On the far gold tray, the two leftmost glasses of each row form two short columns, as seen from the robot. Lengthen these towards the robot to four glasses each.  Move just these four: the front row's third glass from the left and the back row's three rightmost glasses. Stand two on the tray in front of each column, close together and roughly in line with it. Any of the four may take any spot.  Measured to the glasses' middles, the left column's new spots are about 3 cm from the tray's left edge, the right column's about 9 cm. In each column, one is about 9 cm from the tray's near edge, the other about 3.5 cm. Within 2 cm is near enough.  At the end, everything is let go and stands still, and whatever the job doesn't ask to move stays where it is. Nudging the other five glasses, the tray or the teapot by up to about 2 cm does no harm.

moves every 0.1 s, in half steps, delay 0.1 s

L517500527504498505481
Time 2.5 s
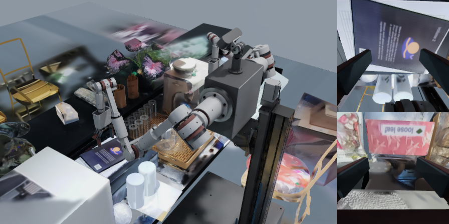C535 R569773711499600500443499418079e625749746 L419772571501600498559501580078e454765546

L533504548504496509481
L550506575508494511486
L563506593511492515500
L567506597509496516500
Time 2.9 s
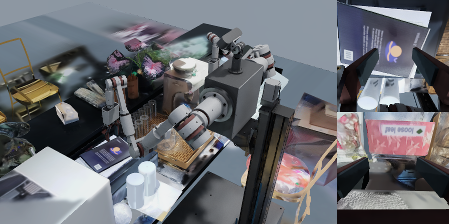C535 R569773711499600500443499418079e625749746 L427771585493600504555500583058e461767553

L568506599508496514500
L569506601509496513500
L567508597508496511500
L567510597505496511500
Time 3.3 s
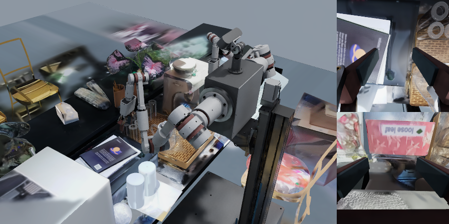C535 R569773711499600500443499418079e625749746 L441771607482598512552499586058e474770564

L569512598504496509500e529498526
L568520596503496510500e517498517
L564526597503496510500
L565532596502496509500
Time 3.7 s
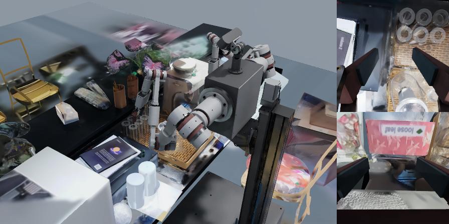C535 R569773711499600500443499418079e625749746 L456773630474595517548498588058e482769570

L567538597502496509500e519490523
L560540585499498508500e501484519
L550536575499498508500
L535530554
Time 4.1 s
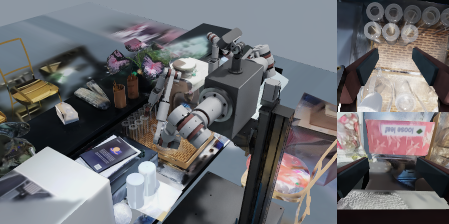C535 R569773711499600500443499418079e625749746 L470780651468593518546498589058e487767576

L523522535e494486512
L508514514e482490503
L494506499
L494508495
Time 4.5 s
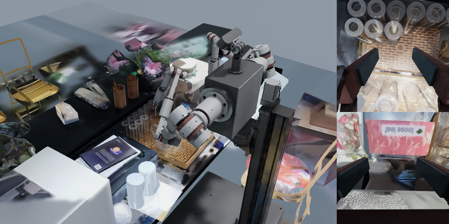C535 R569773711499600500443499418079e625749746 L476782659468593519546498589058e488764579

L495508494
L496506495
L495506496
L496506498
L499504498
hold
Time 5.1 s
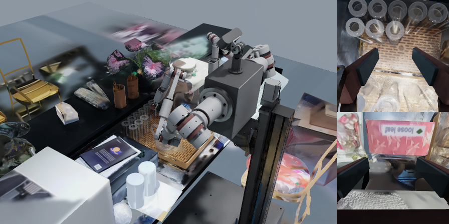C535 R569773711499600500443499418079e625749746 L475783658468593518545499589058e488764579

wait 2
L492526503495508494500
L485550506491516484500
L479562505493510488500
L479564505496502495500e461506474
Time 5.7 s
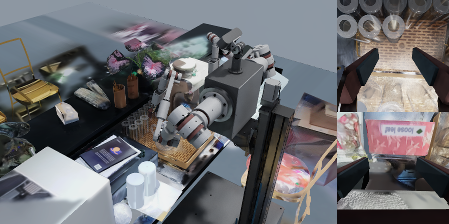C535 R569773711499600500443499418079e625749746 L473790659475595516552499586058e486765577

L487560502e462504476
L484552502
L472532513
L456514525
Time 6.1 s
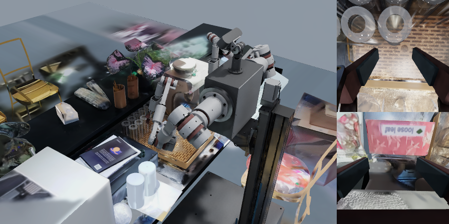C535 R569773711499600500443499418079e625749746 L470802661476596515552500585058e480766573

L461504521
L475502513e471480501
L489500505e477486499
L496498501
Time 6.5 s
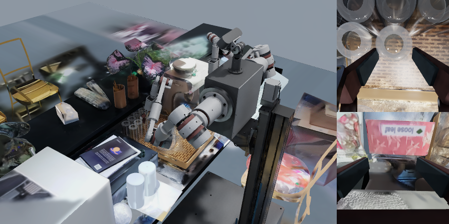C535 R569773711499600500443499418079e625749746 L464803665476596515552499585058e477763574

hold
hold
L500500500500500500482
L500500500500500500482
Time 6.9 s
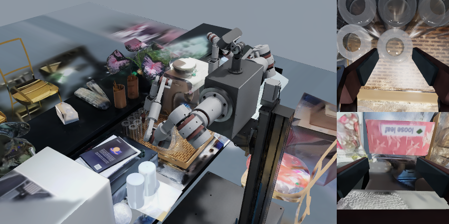C535 R569773711499600500443499418079e625749746 L463803665476596515552499585056e476762574

L500500500500500500487
L500500500500500500491
L500500500500500500491
L500500500500500500491
L516492491
L533484481
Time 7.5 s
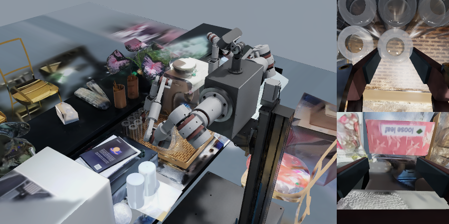C535 R569773711499600500443499418079e625749746 L463803664476596515552500585050e476763574

L550488473502488499490
L561496468502476499490
L555502477500448500490
L544502485499422498490
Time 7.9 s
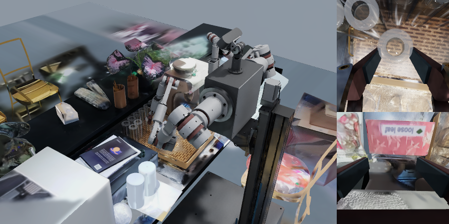C535 R569773711499600500443499418079e625749746 L473801658474596511537500593050e482766574

L539500489500418497490e521468542
L531500487500420500490
L514496482500418503490
L505496476498416501490
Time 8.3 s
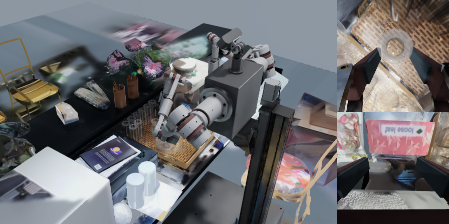C535 R569773711499600500443499418079e625749746 L481802654474596493473499596050e486760582

L497496470500424500490
L491496464500432500490
L494506465500458500490
L494510468500484500490
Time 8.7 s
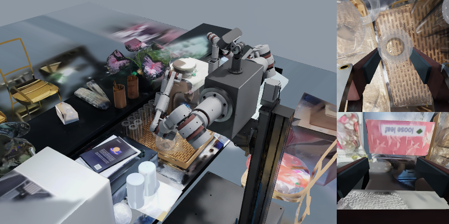C535 R569773711499600500443499418079e625749746 L481801648481596481427500569050e483756584

L494512475500494500490
L494512482e513524488
L497506490e516516495
L503502498
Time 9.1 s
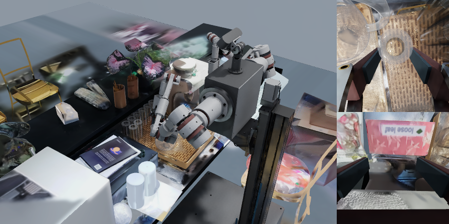C535 R569773711499600500443499418079e625749746 L479803643481596480424499565051e484760581

hold
hold
hold
L500502500499498498514
L500502500499498498514
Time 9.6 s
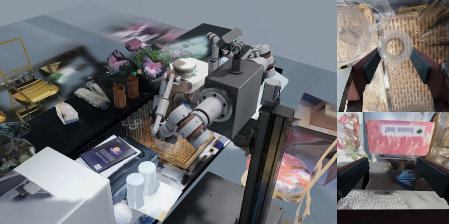C535 R569773711499600500443499418079e625749746 L480803643482596480424499565051e484761581

L500500500500500500511
hold
hold
hold
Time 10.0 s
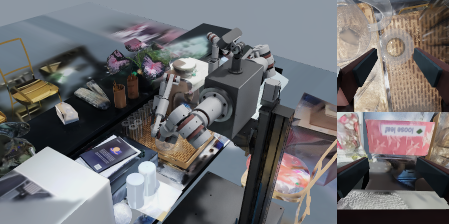C535 R569773711499600500443499418079e625749746 L480803643482596479424500565062e484760581

hold
L504464505
L509430508
L495446524498528504500
L475476533496556508500
L469486543495570514500
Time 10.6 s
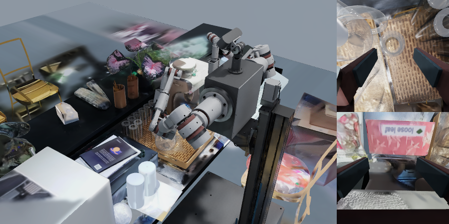C535 R569773711499600500443499418079e625749746 L479794646478596481435500576062e481754584

L467490549493580518500
L469492555494578519500
L468494558495574521500e505510496
L473500562498572521500e533550484
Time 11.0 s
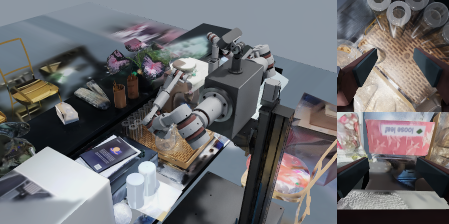C535 R569773711499600500443499418079e625749746 L472792657458591496489499599062e475749585

L485512568501570519500
L492516563504564519500
L492518560507558517500e516558461
L496518545505542511500
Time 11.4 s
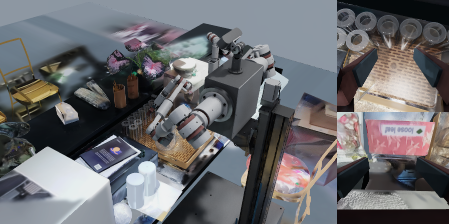C535 R569773711499600500443499418079e625749746 L468793673449582524541499591062e479758580

L497514530503526508500
L497506512501512504500e509518488
Le514512495
hold
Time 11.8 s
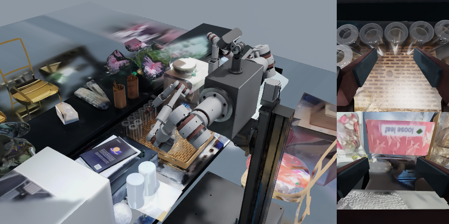C535 R569773711499600500443499418079e625749746 L467796678450579534556500583062e479764575

hold
hold
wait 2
L495518506501502502491
L489536513501502502491
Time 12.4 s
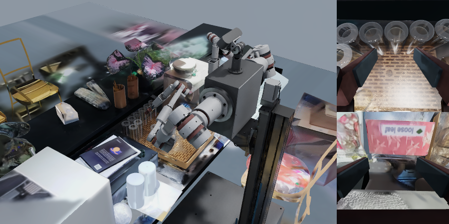C535 R569773711499600500443499418079e625749746 L468796679450579535556499583062e481765575

L490538507500500500493e533526491
L491534504e543530491
L481526514
L465516523
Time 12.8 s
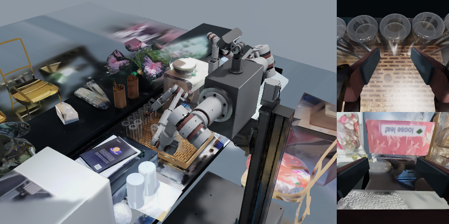C535 R569773711499600500443499418079e625749746 L465804681450579535556499583054e484769573

L465504520
L478500514e516498508
L490500507e519504506
hold
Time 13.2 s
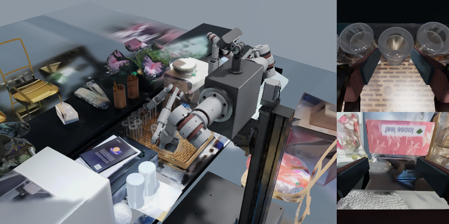C535 R569773711499600500443499418079e625749746 L459804685449579535556499583054e485767574

hold
hold
L500500500500500500486
L500500500500500500486
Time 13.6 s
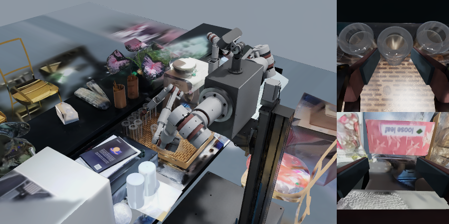C535 R569773711499600500443499418079e625749746 L459804685450579535556499583052e486768575

L500500500500500500490
L500500500500500500491
L500500500500500500491
L517492490
L533484478
L566490441
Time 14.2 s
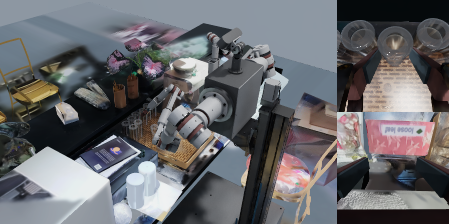C535 R569773711499600500443499418079e625749746 L461804683450579535556499583050e487769573

L593498407500498500490
L581506418e559558452
L555514433e560550456
L534516458
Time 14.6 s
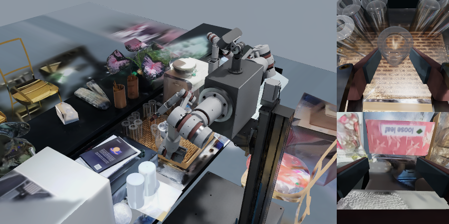C535 R569773711499600500443499418079e625749746 L476803667449579534555500583050e494778566

L517518483
L505508494
Le518506497
Le519504499
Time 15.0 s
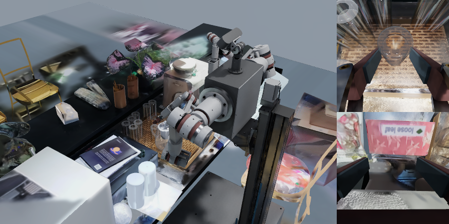C535 R569773711499600500443499418079e625749746 L480804663449579535556499583050e498782562

hold
hold
hold
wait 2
L500500500500500500516
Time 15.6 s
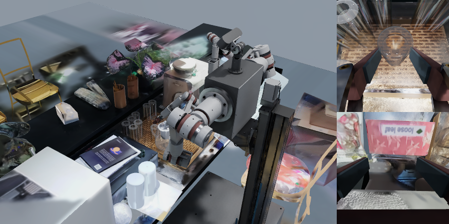C535 R569773711499600500443499418079e625749746 L480804663449579535556499583050e500783562

L500500500500500500516
L500502500500500500513
hold
hold
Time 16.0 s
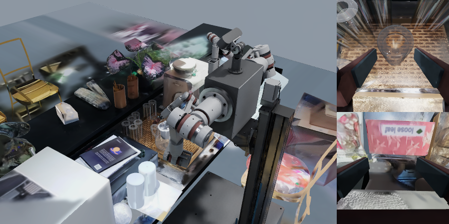C535 R569773711499600500443499418079e625749746 L480805663449579535556499583064e500782562

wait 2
L497498500488504484500
L496496501476506468500
L491488504473506460500
L491490504471508457500
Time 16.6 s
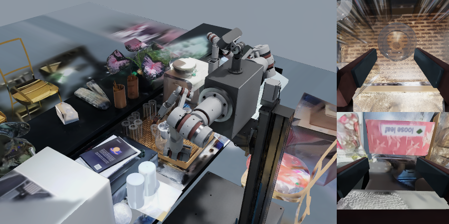C535 R569773711499600500443499418079e625749746 L479805662464590526559500581064e499778567

L492488506478506467500e431432551
L488486507483504477500e434442536
L491492504490502490500
L492494503
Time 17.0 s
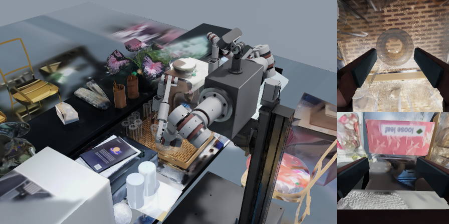C535 R569773711499600500443499418079e625749746 L479804663487598512562499578064e489767577

hold
hold
hold
L500500500500500500476
L500500500500500500476
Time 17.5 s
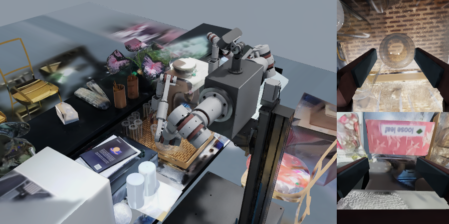C535 R569773711499600500443499418079e625749746 L478804663487598511562500578061e488765578

L500500500500500500483
L500500500500500500489
L500500500500500500489
L500500500500500500489
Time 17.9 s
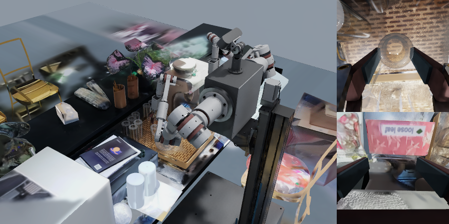C535 R569773711499600500443499418079e625749746 L478804663487598511562500578052e488766578

L493494490500498500490
L484488482
L467490462500472500490e465504479
L453496446500446500490e460508472
L447498442501440502490
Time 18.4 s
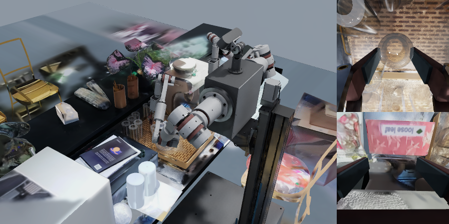C535 R569773711499600500443499418079e625749746 L472802655485599508544500590052e485767575

L449500441501438502490
L456502430500432500490e485516473
L461502427500428497490e481514471
L467502432500438500490
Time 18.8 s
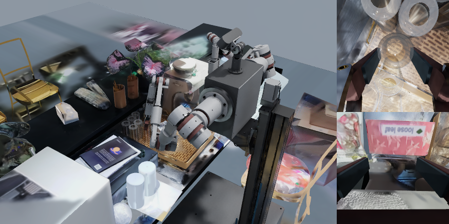C535 R569773711499600500443499418079e625749746 L463802643483599500499499600052e482770570

L479502438500448500490
L504506455500470500490e492516476
L522508469500490500490e483512473
L527508473
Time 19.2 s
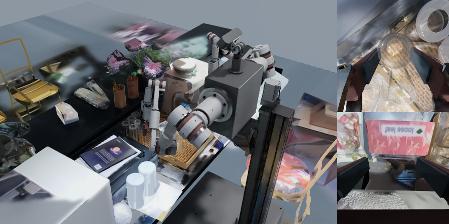C535 R569773711499600500443499418079e625749746 L461802631484599495468499595052e482773565

L531508475
L529508481500502500490
L521508487e485504483
L511504495e480498490
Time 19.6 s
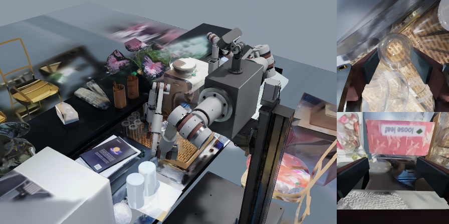C535 R569773711499600500443499418079e625749746 L467803627484599496468499595052e483776562

hold
hold
hold
L500502500500502500514
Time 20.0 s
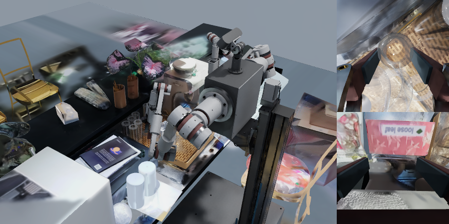C535 R569773711499600500443499418079e625749746 L467803626483599496468499595052e481776561

L499502498500502500509
L500502497499500498506
hold
hold
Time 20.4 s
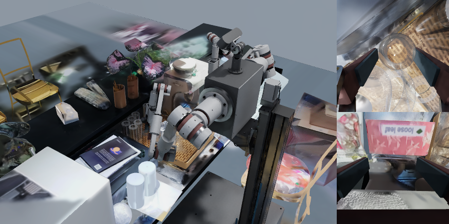C535 R569773711499600500443499418079e625749746 L467804626484599495468499595060e481776560

hold
L500464500
L497430500
L494446532502520509500
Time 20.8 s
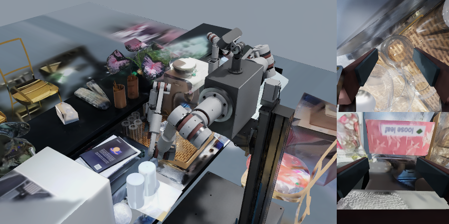C535 R569773711499600500443499418079e625749746 L467800625484599494468501595060e480775562

L491478559501542514500
L490484574500552520500e450454520
L490486587501558524500e452450523
L492488590501558524500
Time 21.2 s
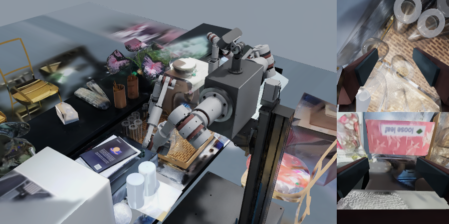C535 R569773711499600500443499418079e625749746 L466793639472596503501497600060e473766568

L498492591501554524500
L500494594503552525500
L504498594505550524500e516498515
L511504599511548522500e529518506
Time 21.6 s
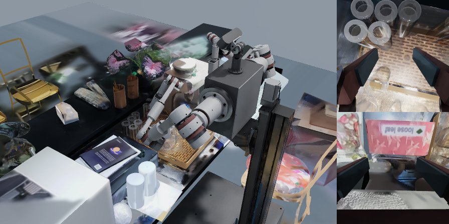C535 R569773711499600500443499418079e625749746 L466792660459589520542500591060e468759572

L521512599513546518500
L521512589513542515500
L519514580513538515500e532534486
L515514558510526510500e535534490
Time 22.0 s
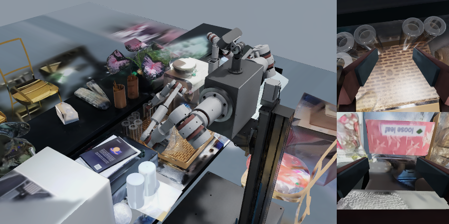C535 R569773711499600500443499418079e625749746 L469793681457579543571500571060e473762572

L513514538506516505500
L507508517504508502500
Le510508497
Le512508499
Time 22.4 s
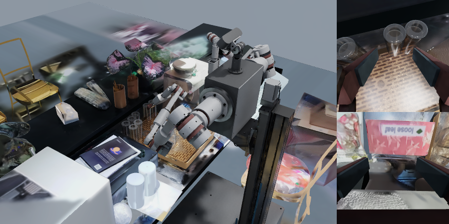C535 R569773711499600500443499418079e625749746 L472795689460575552578499562060e477766570

hold
hold
hold
L493520508499502498500
L488540514499504498500
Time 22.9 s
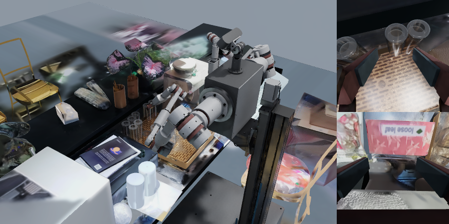C535 R569773711499600500443499418079e625749746 L471796689460575552579499562060e478768570

L487540509e536528491
L490536507e548534492
L487528519
L475516533
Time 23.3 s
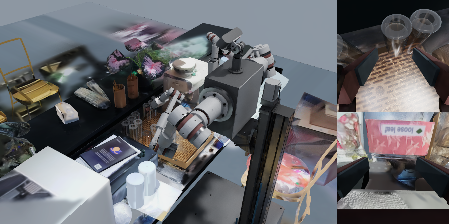C535 R569773711499600500443499418079e625749746 L469804692461576552579499561060e483771569

L477506529
L485500521e519498513
L492500509e521504505
hold
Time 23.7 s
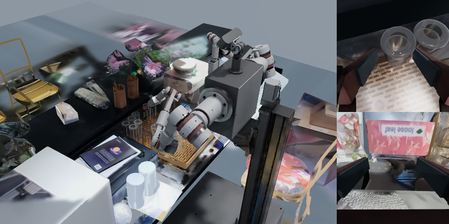C535 R569773711499600500443499418079e625749746 L464804697461575552579499561060e484769572

hold
hold
L502502499498502501480
L500502500500500500480
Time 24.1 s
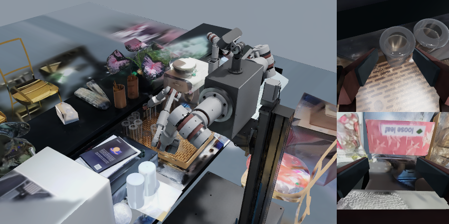C535 R569773711499600500443499418079e625749746 L464805697461576552580499561057e485770572

L500500500500500500486
L500500500500500500491
L500500500500500500491
L500500500500500500491
L509492486
L519484471
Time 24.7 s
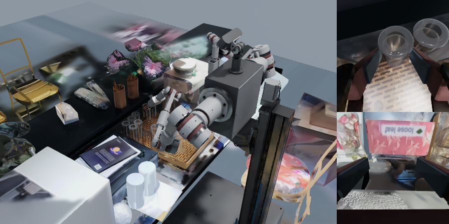C535 R569773711499600500443499418079e625749746 L465804697461576552579499561050e485770571

L533490434500492500490
L545496400500484500490
L547502396500466500490e580552466
L542504402500448500490e607538491
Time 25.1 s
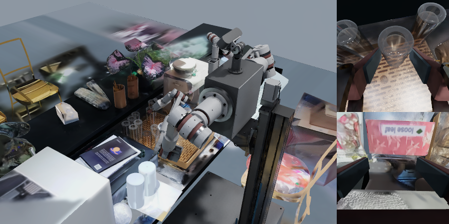C535 R569773711499600500443499418079e625749746 L471802680454576547572500569050e490777565

L538508427500464497490
L526508448499484498490
L512512466500494500490
L507514482e522516479
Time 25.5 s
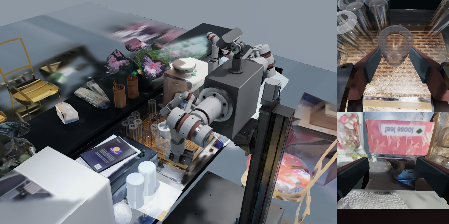C535 R569773711499600500443499418079e625749746 L477803666445576536555500584050e503783562

L503510490e522510489
L503504498
hold
hold
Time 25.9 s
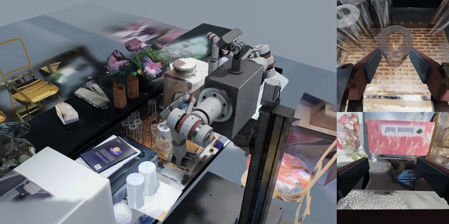C535 R569773711499600500443499418079e625749746 L478804664445575536555500584050e506785560

hold
L499500498500500500516
L499500498500500500515
L500500500500500500512
hold
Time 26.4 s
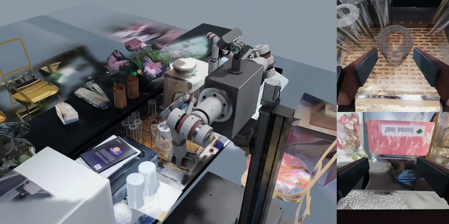C535 R569773711499600500443499418079e625749746 L478805664445575536555500584062e506785560

hold
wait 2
L498500501489508488500
L497500502481518477500
L494490505477522472500
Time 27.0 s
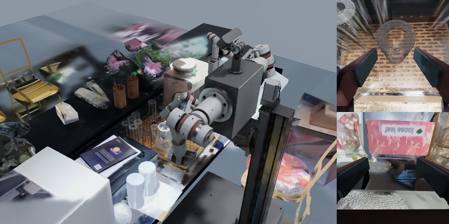C535 R569773711499600500443499418079e625749746 L478806664452581534559501581063e504783562

L492492503472522469500
L490488507475522469500e437444553
L490490507477520472500e426442544
L488492504480516480500
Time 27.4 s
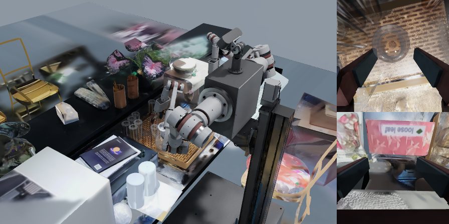C535 R569773711499600500443499418079e625749746 L478805665478595523573500568063e497774572

L491492504485512483500
L495494504493506490500e464474512
L496496501e474490499
L497498500
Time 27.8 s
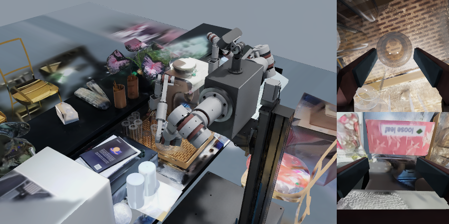C535 R569773711499600500443499418079e625749746 L477803665489598515578499563063e489766577

hold
hold
L499500498500500500477
L500500500500500500477
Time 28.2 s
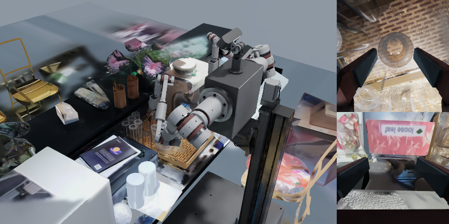C535 R569773711499600500443499418079e625749746 L477803665489598515578499563057e488766577

L500500500500500500484
L500500500500500500489
L500500500500500500489
L500500500500500500489
L495492489
L487486479
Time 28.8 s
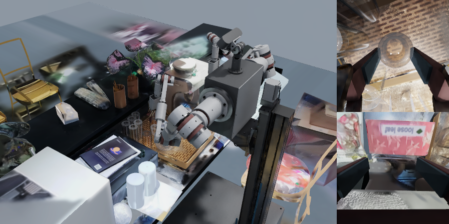C535 R569773711499600500443499418079e625749746 L476803664489598515578499562052e486767575

L472490451501486502490e455510466
L457494425501472502490e446520450
L446500420498462501490
L447502427500454500490
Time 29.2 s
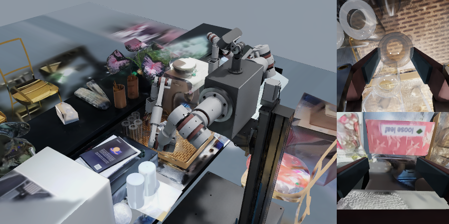C535 R569773711499600500443499418079e625749746 L469801653486598513568500574052e480769569

L455504436500460500490e473516460
L459504438500468500490e465510459
L466504453500484500490
L477510465500494500490
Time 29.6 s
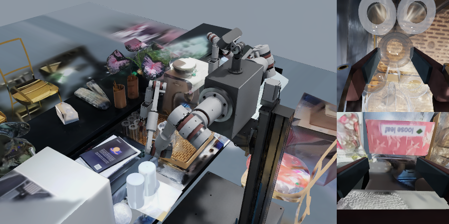C535 R569773711499600500443499418079e625749746 L460802639484598509546499589052e476773562

L488512477
L493510488e476498481
L496504495e477494489
L495500496
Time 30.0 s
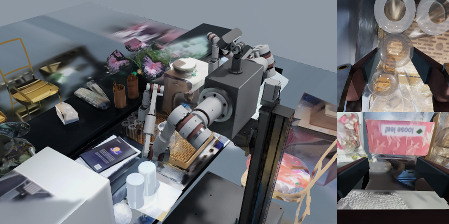C535 R569773711499600500443499418079e625749746 L458803635484598510544499590052e473774557

hold
hold
L500500500500500500514
L500500500500500500510
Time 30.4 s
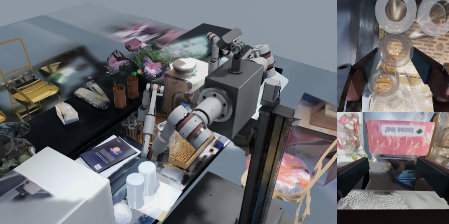C535 R569773711499600500443499418079e625749746 L458803635484598510544498590052e473774557

L500500500500500500507
hold
hold
hold
L505464496
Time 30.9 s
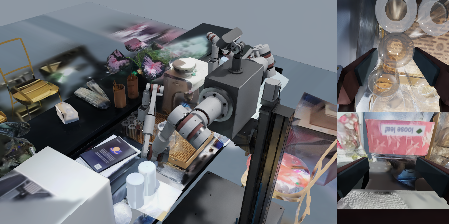C535 R569773711499600500443499418079e625749746 L458803635484598510544499590060e473774557

L511430495
L519448543504500512500
L526476590508500521500
L537486614512500526500e518464559
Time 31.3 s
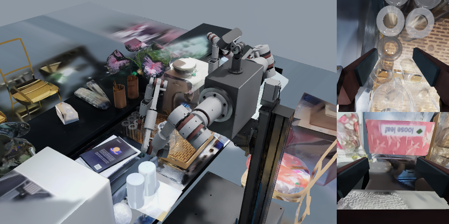C535 R569773711499600500443499418079e625749746 L460794640477597510543500590060e473770564

L541488626514502529500e527462564
L542490628514506529500
L541496624515508527500
L539500620518528524500
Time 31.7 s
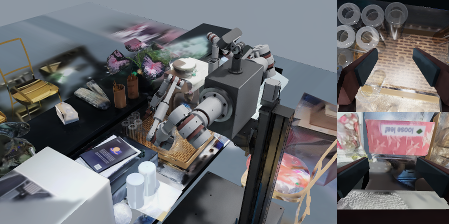C535 R569773711499600500443499418079e625749746 L468793667458588521545500589060e479763576

L538504619517544523500
L532510601514550519500e516520491
L527514587512556516500e512534476
L522516561509542508500
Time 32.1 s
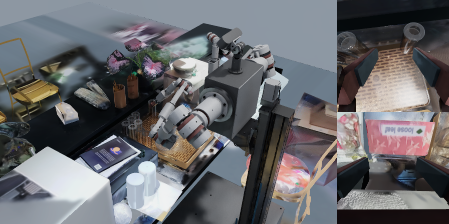C535 R569773711499600500443499418079e625749746 L478794695459576551577499564060e482763578

L510512537506528505500
L503506518502516503500e509516488
Le519516496
L504502499
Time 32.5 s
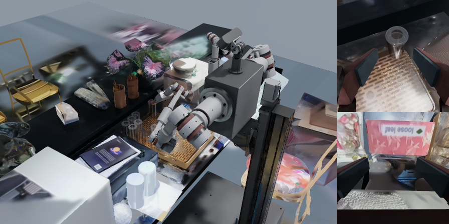C535 R569773711499600500443499418079e625749746 L478795699464573558584500554060e482766575

hold
hold
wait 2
L496520508500502500500
L490540517500506500500
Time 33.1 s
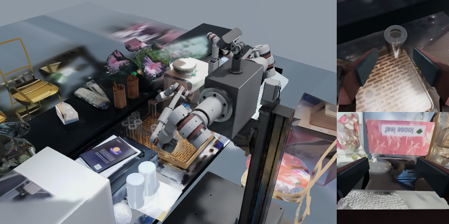C535 R569773711499600500443499418079e625749746 L478796700464573558585499553060e483767574

L489542513e530520493
L490540507e541526495
L487528519
L480514537
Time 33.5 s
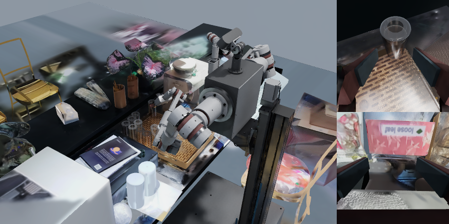C535 R569773711499600500443499418079e625749746 L476804703465573559586499551060e487770573

L479506533
L485502521e515490517
L493500510e514498509
hold
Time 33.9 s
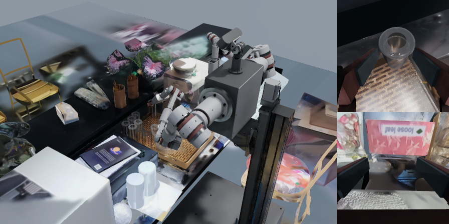C535 R569773711499600500443499418079e625749746 L472805709465573559586500551060e488767577

hold
hold
hold
L500500500500500500479
L500500500500500500479
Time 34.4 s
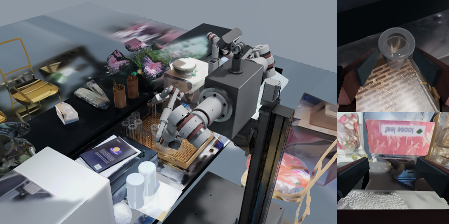C535 R569773711499600500443499418079e625749746 L472805709465573559586499552057e489767577

L500500500500500500486
L500500500500500500491
L500500500500500500491
L500500500500500500491
L507494485
L513486473
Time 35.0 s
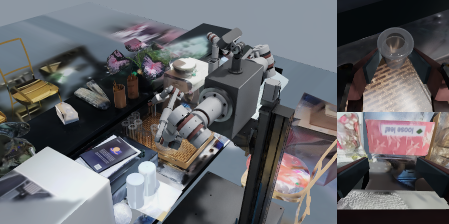C535 R569773711499600500443499418079e625749746 L473805709465573559586499552050e489768576

L515488437500496500490
L511494400500490500490
L511502393499472498490
L509504397499454498490e577544473
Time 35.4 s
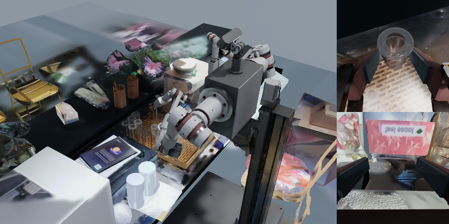C535 R569773711499600500443499418079e625749746 L474803692460574555581500558050e491775569

L508502407500448500490e589534489
L512504415500448497490
L508504437502470499490
L505504456500490500490
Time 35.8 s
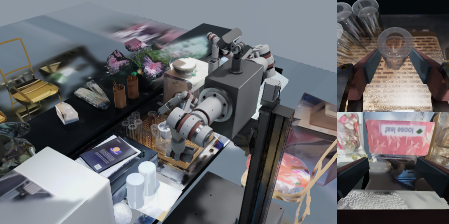C535 R569773711499600500443499418079e625749746 L475803673444574538556500583050e504781565

L500512470
L500514483
L498508491e513510488
L499502498e515506494
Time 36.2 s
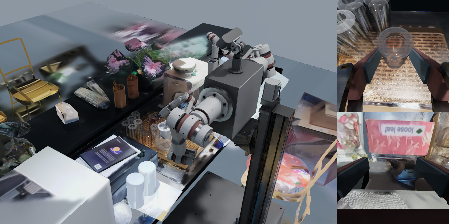C535 R569773711499600500443499418079e625749746 L475805668443574536553500585050e505783562

hold
hold
hold
hold
L500500500500500500515
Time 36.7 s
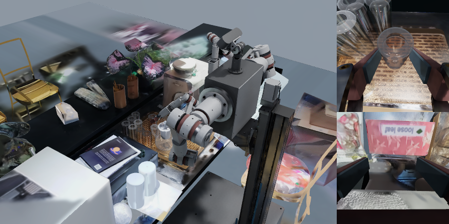C535 R569773711499600500443499418079e625749746 L475805667443573536553500585050e507784561

L500500500502500499515
L502500499500500500512
hold
hold
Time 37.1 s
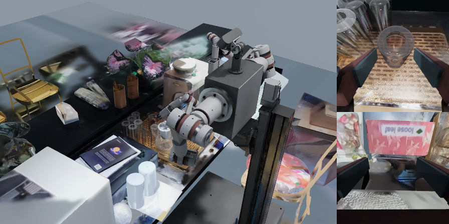C535 R569773711499600500443499418079e625749746 L475805667443574536553500585063e507784562

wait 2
L499500498490500483500
L500498497480500465500
L501490502476498458500
L498484504474500455500
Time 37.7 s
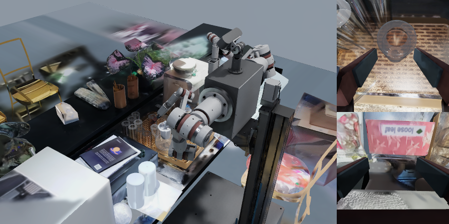C535 R569773711499600500443499418079e625749746 L477806666458586527553500585063e504779568

L490482503478500467500
L490484503484498475500e433438537
L492490503493500488500e460466517
L494496502
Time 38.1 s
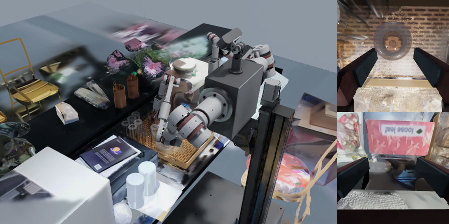C535 R569773711499600500443499418079e625749746 L476803667481597514553499585063e489766578

hold
hold
hold
L500500500500500500477
L500500500500500500477
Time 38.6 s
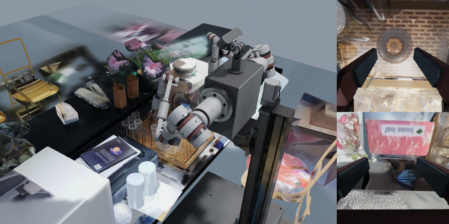C535 R569773711499600500443499418079e625749746 L476803667480597514553499584060e488765579

L500500500500500500484
L500500500500500500491
L500500500500500500491
L500500500500500500491
L500492483
L498482464
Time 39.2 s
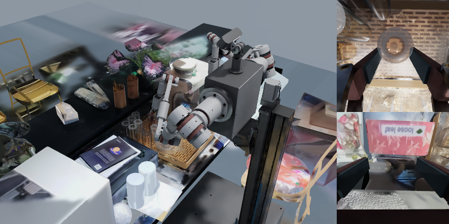C535 R569773711499600500443499418079e625749746 L476803666481597514554499584050e487765577

L474490435500496500490e458520456
L453500413500492500490e444528437
L456506430498488501490
L472510459500486500490
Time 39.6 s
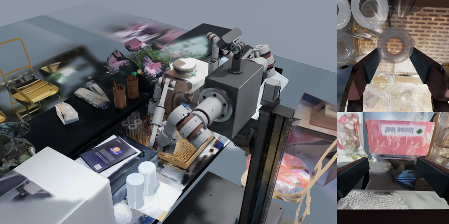C535 R569773711499600500443499418079e625749746 L470802652480597512550500587050e481770569

L489510478500490500490
L499508488e486502488
L501506494e486498491
L498502497
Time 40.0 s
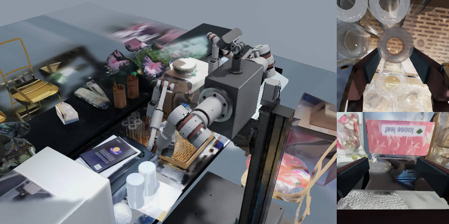C535 R569773711499600500443499418079e625749746 L468803648479597511545499589050e479772566

hold
hold
L500500500500498500514
L500500500500498500509
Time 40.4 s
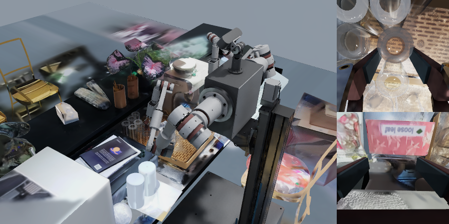C535 R569773711499600500443499418079e625749746 L468803648479597511545499589051e478771566

L500500500500500500506
hold
hold
hold
L500464500
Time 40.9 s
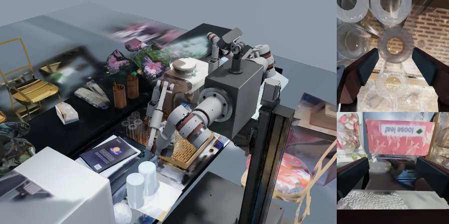C535 R569773711499600500443499418079e625749746 L468803648479597511544499590058e478771566

L500430500
L496420498505508506500
L493422490509514513500
L493438490508512511500e466480498
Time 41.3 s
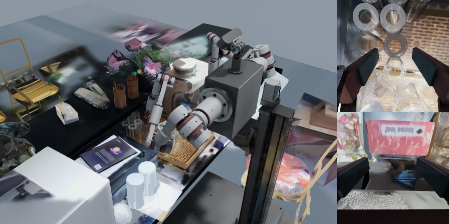C535 R569773711499600500443499418079e625749746 L468790646477596514547499588058e476767569

L494456492506508508500e469480498
L494476495502504506500
L497494500
hold
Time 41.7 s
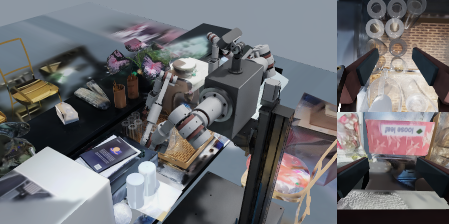C535 R569773711499600500443499418079e625749746 L467782645472594518552499585058e472765569

hold
hold
hold
hold
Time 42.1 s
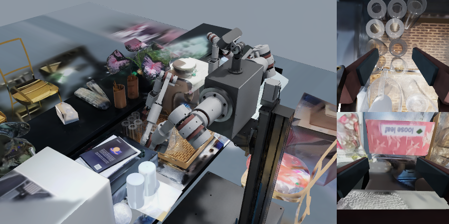C535 R569773711499600500443499418079e625749746 L466782645472594518552499585058e472765569

hold
hold
hold
hold
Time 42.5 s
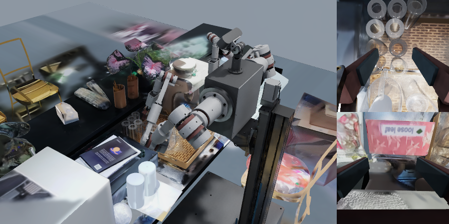C535 R569773711499600500443499418079e625749746 L466782645472594518552499585058e472765569

hold
hold
hold
hold
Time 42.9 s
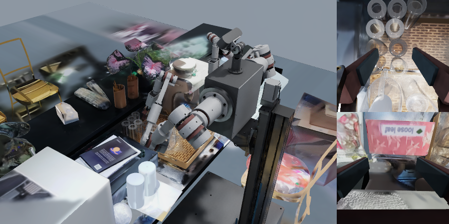C535 R569773711499600500443499418079e625749746 L466782645472594518552499585058e472765569

done
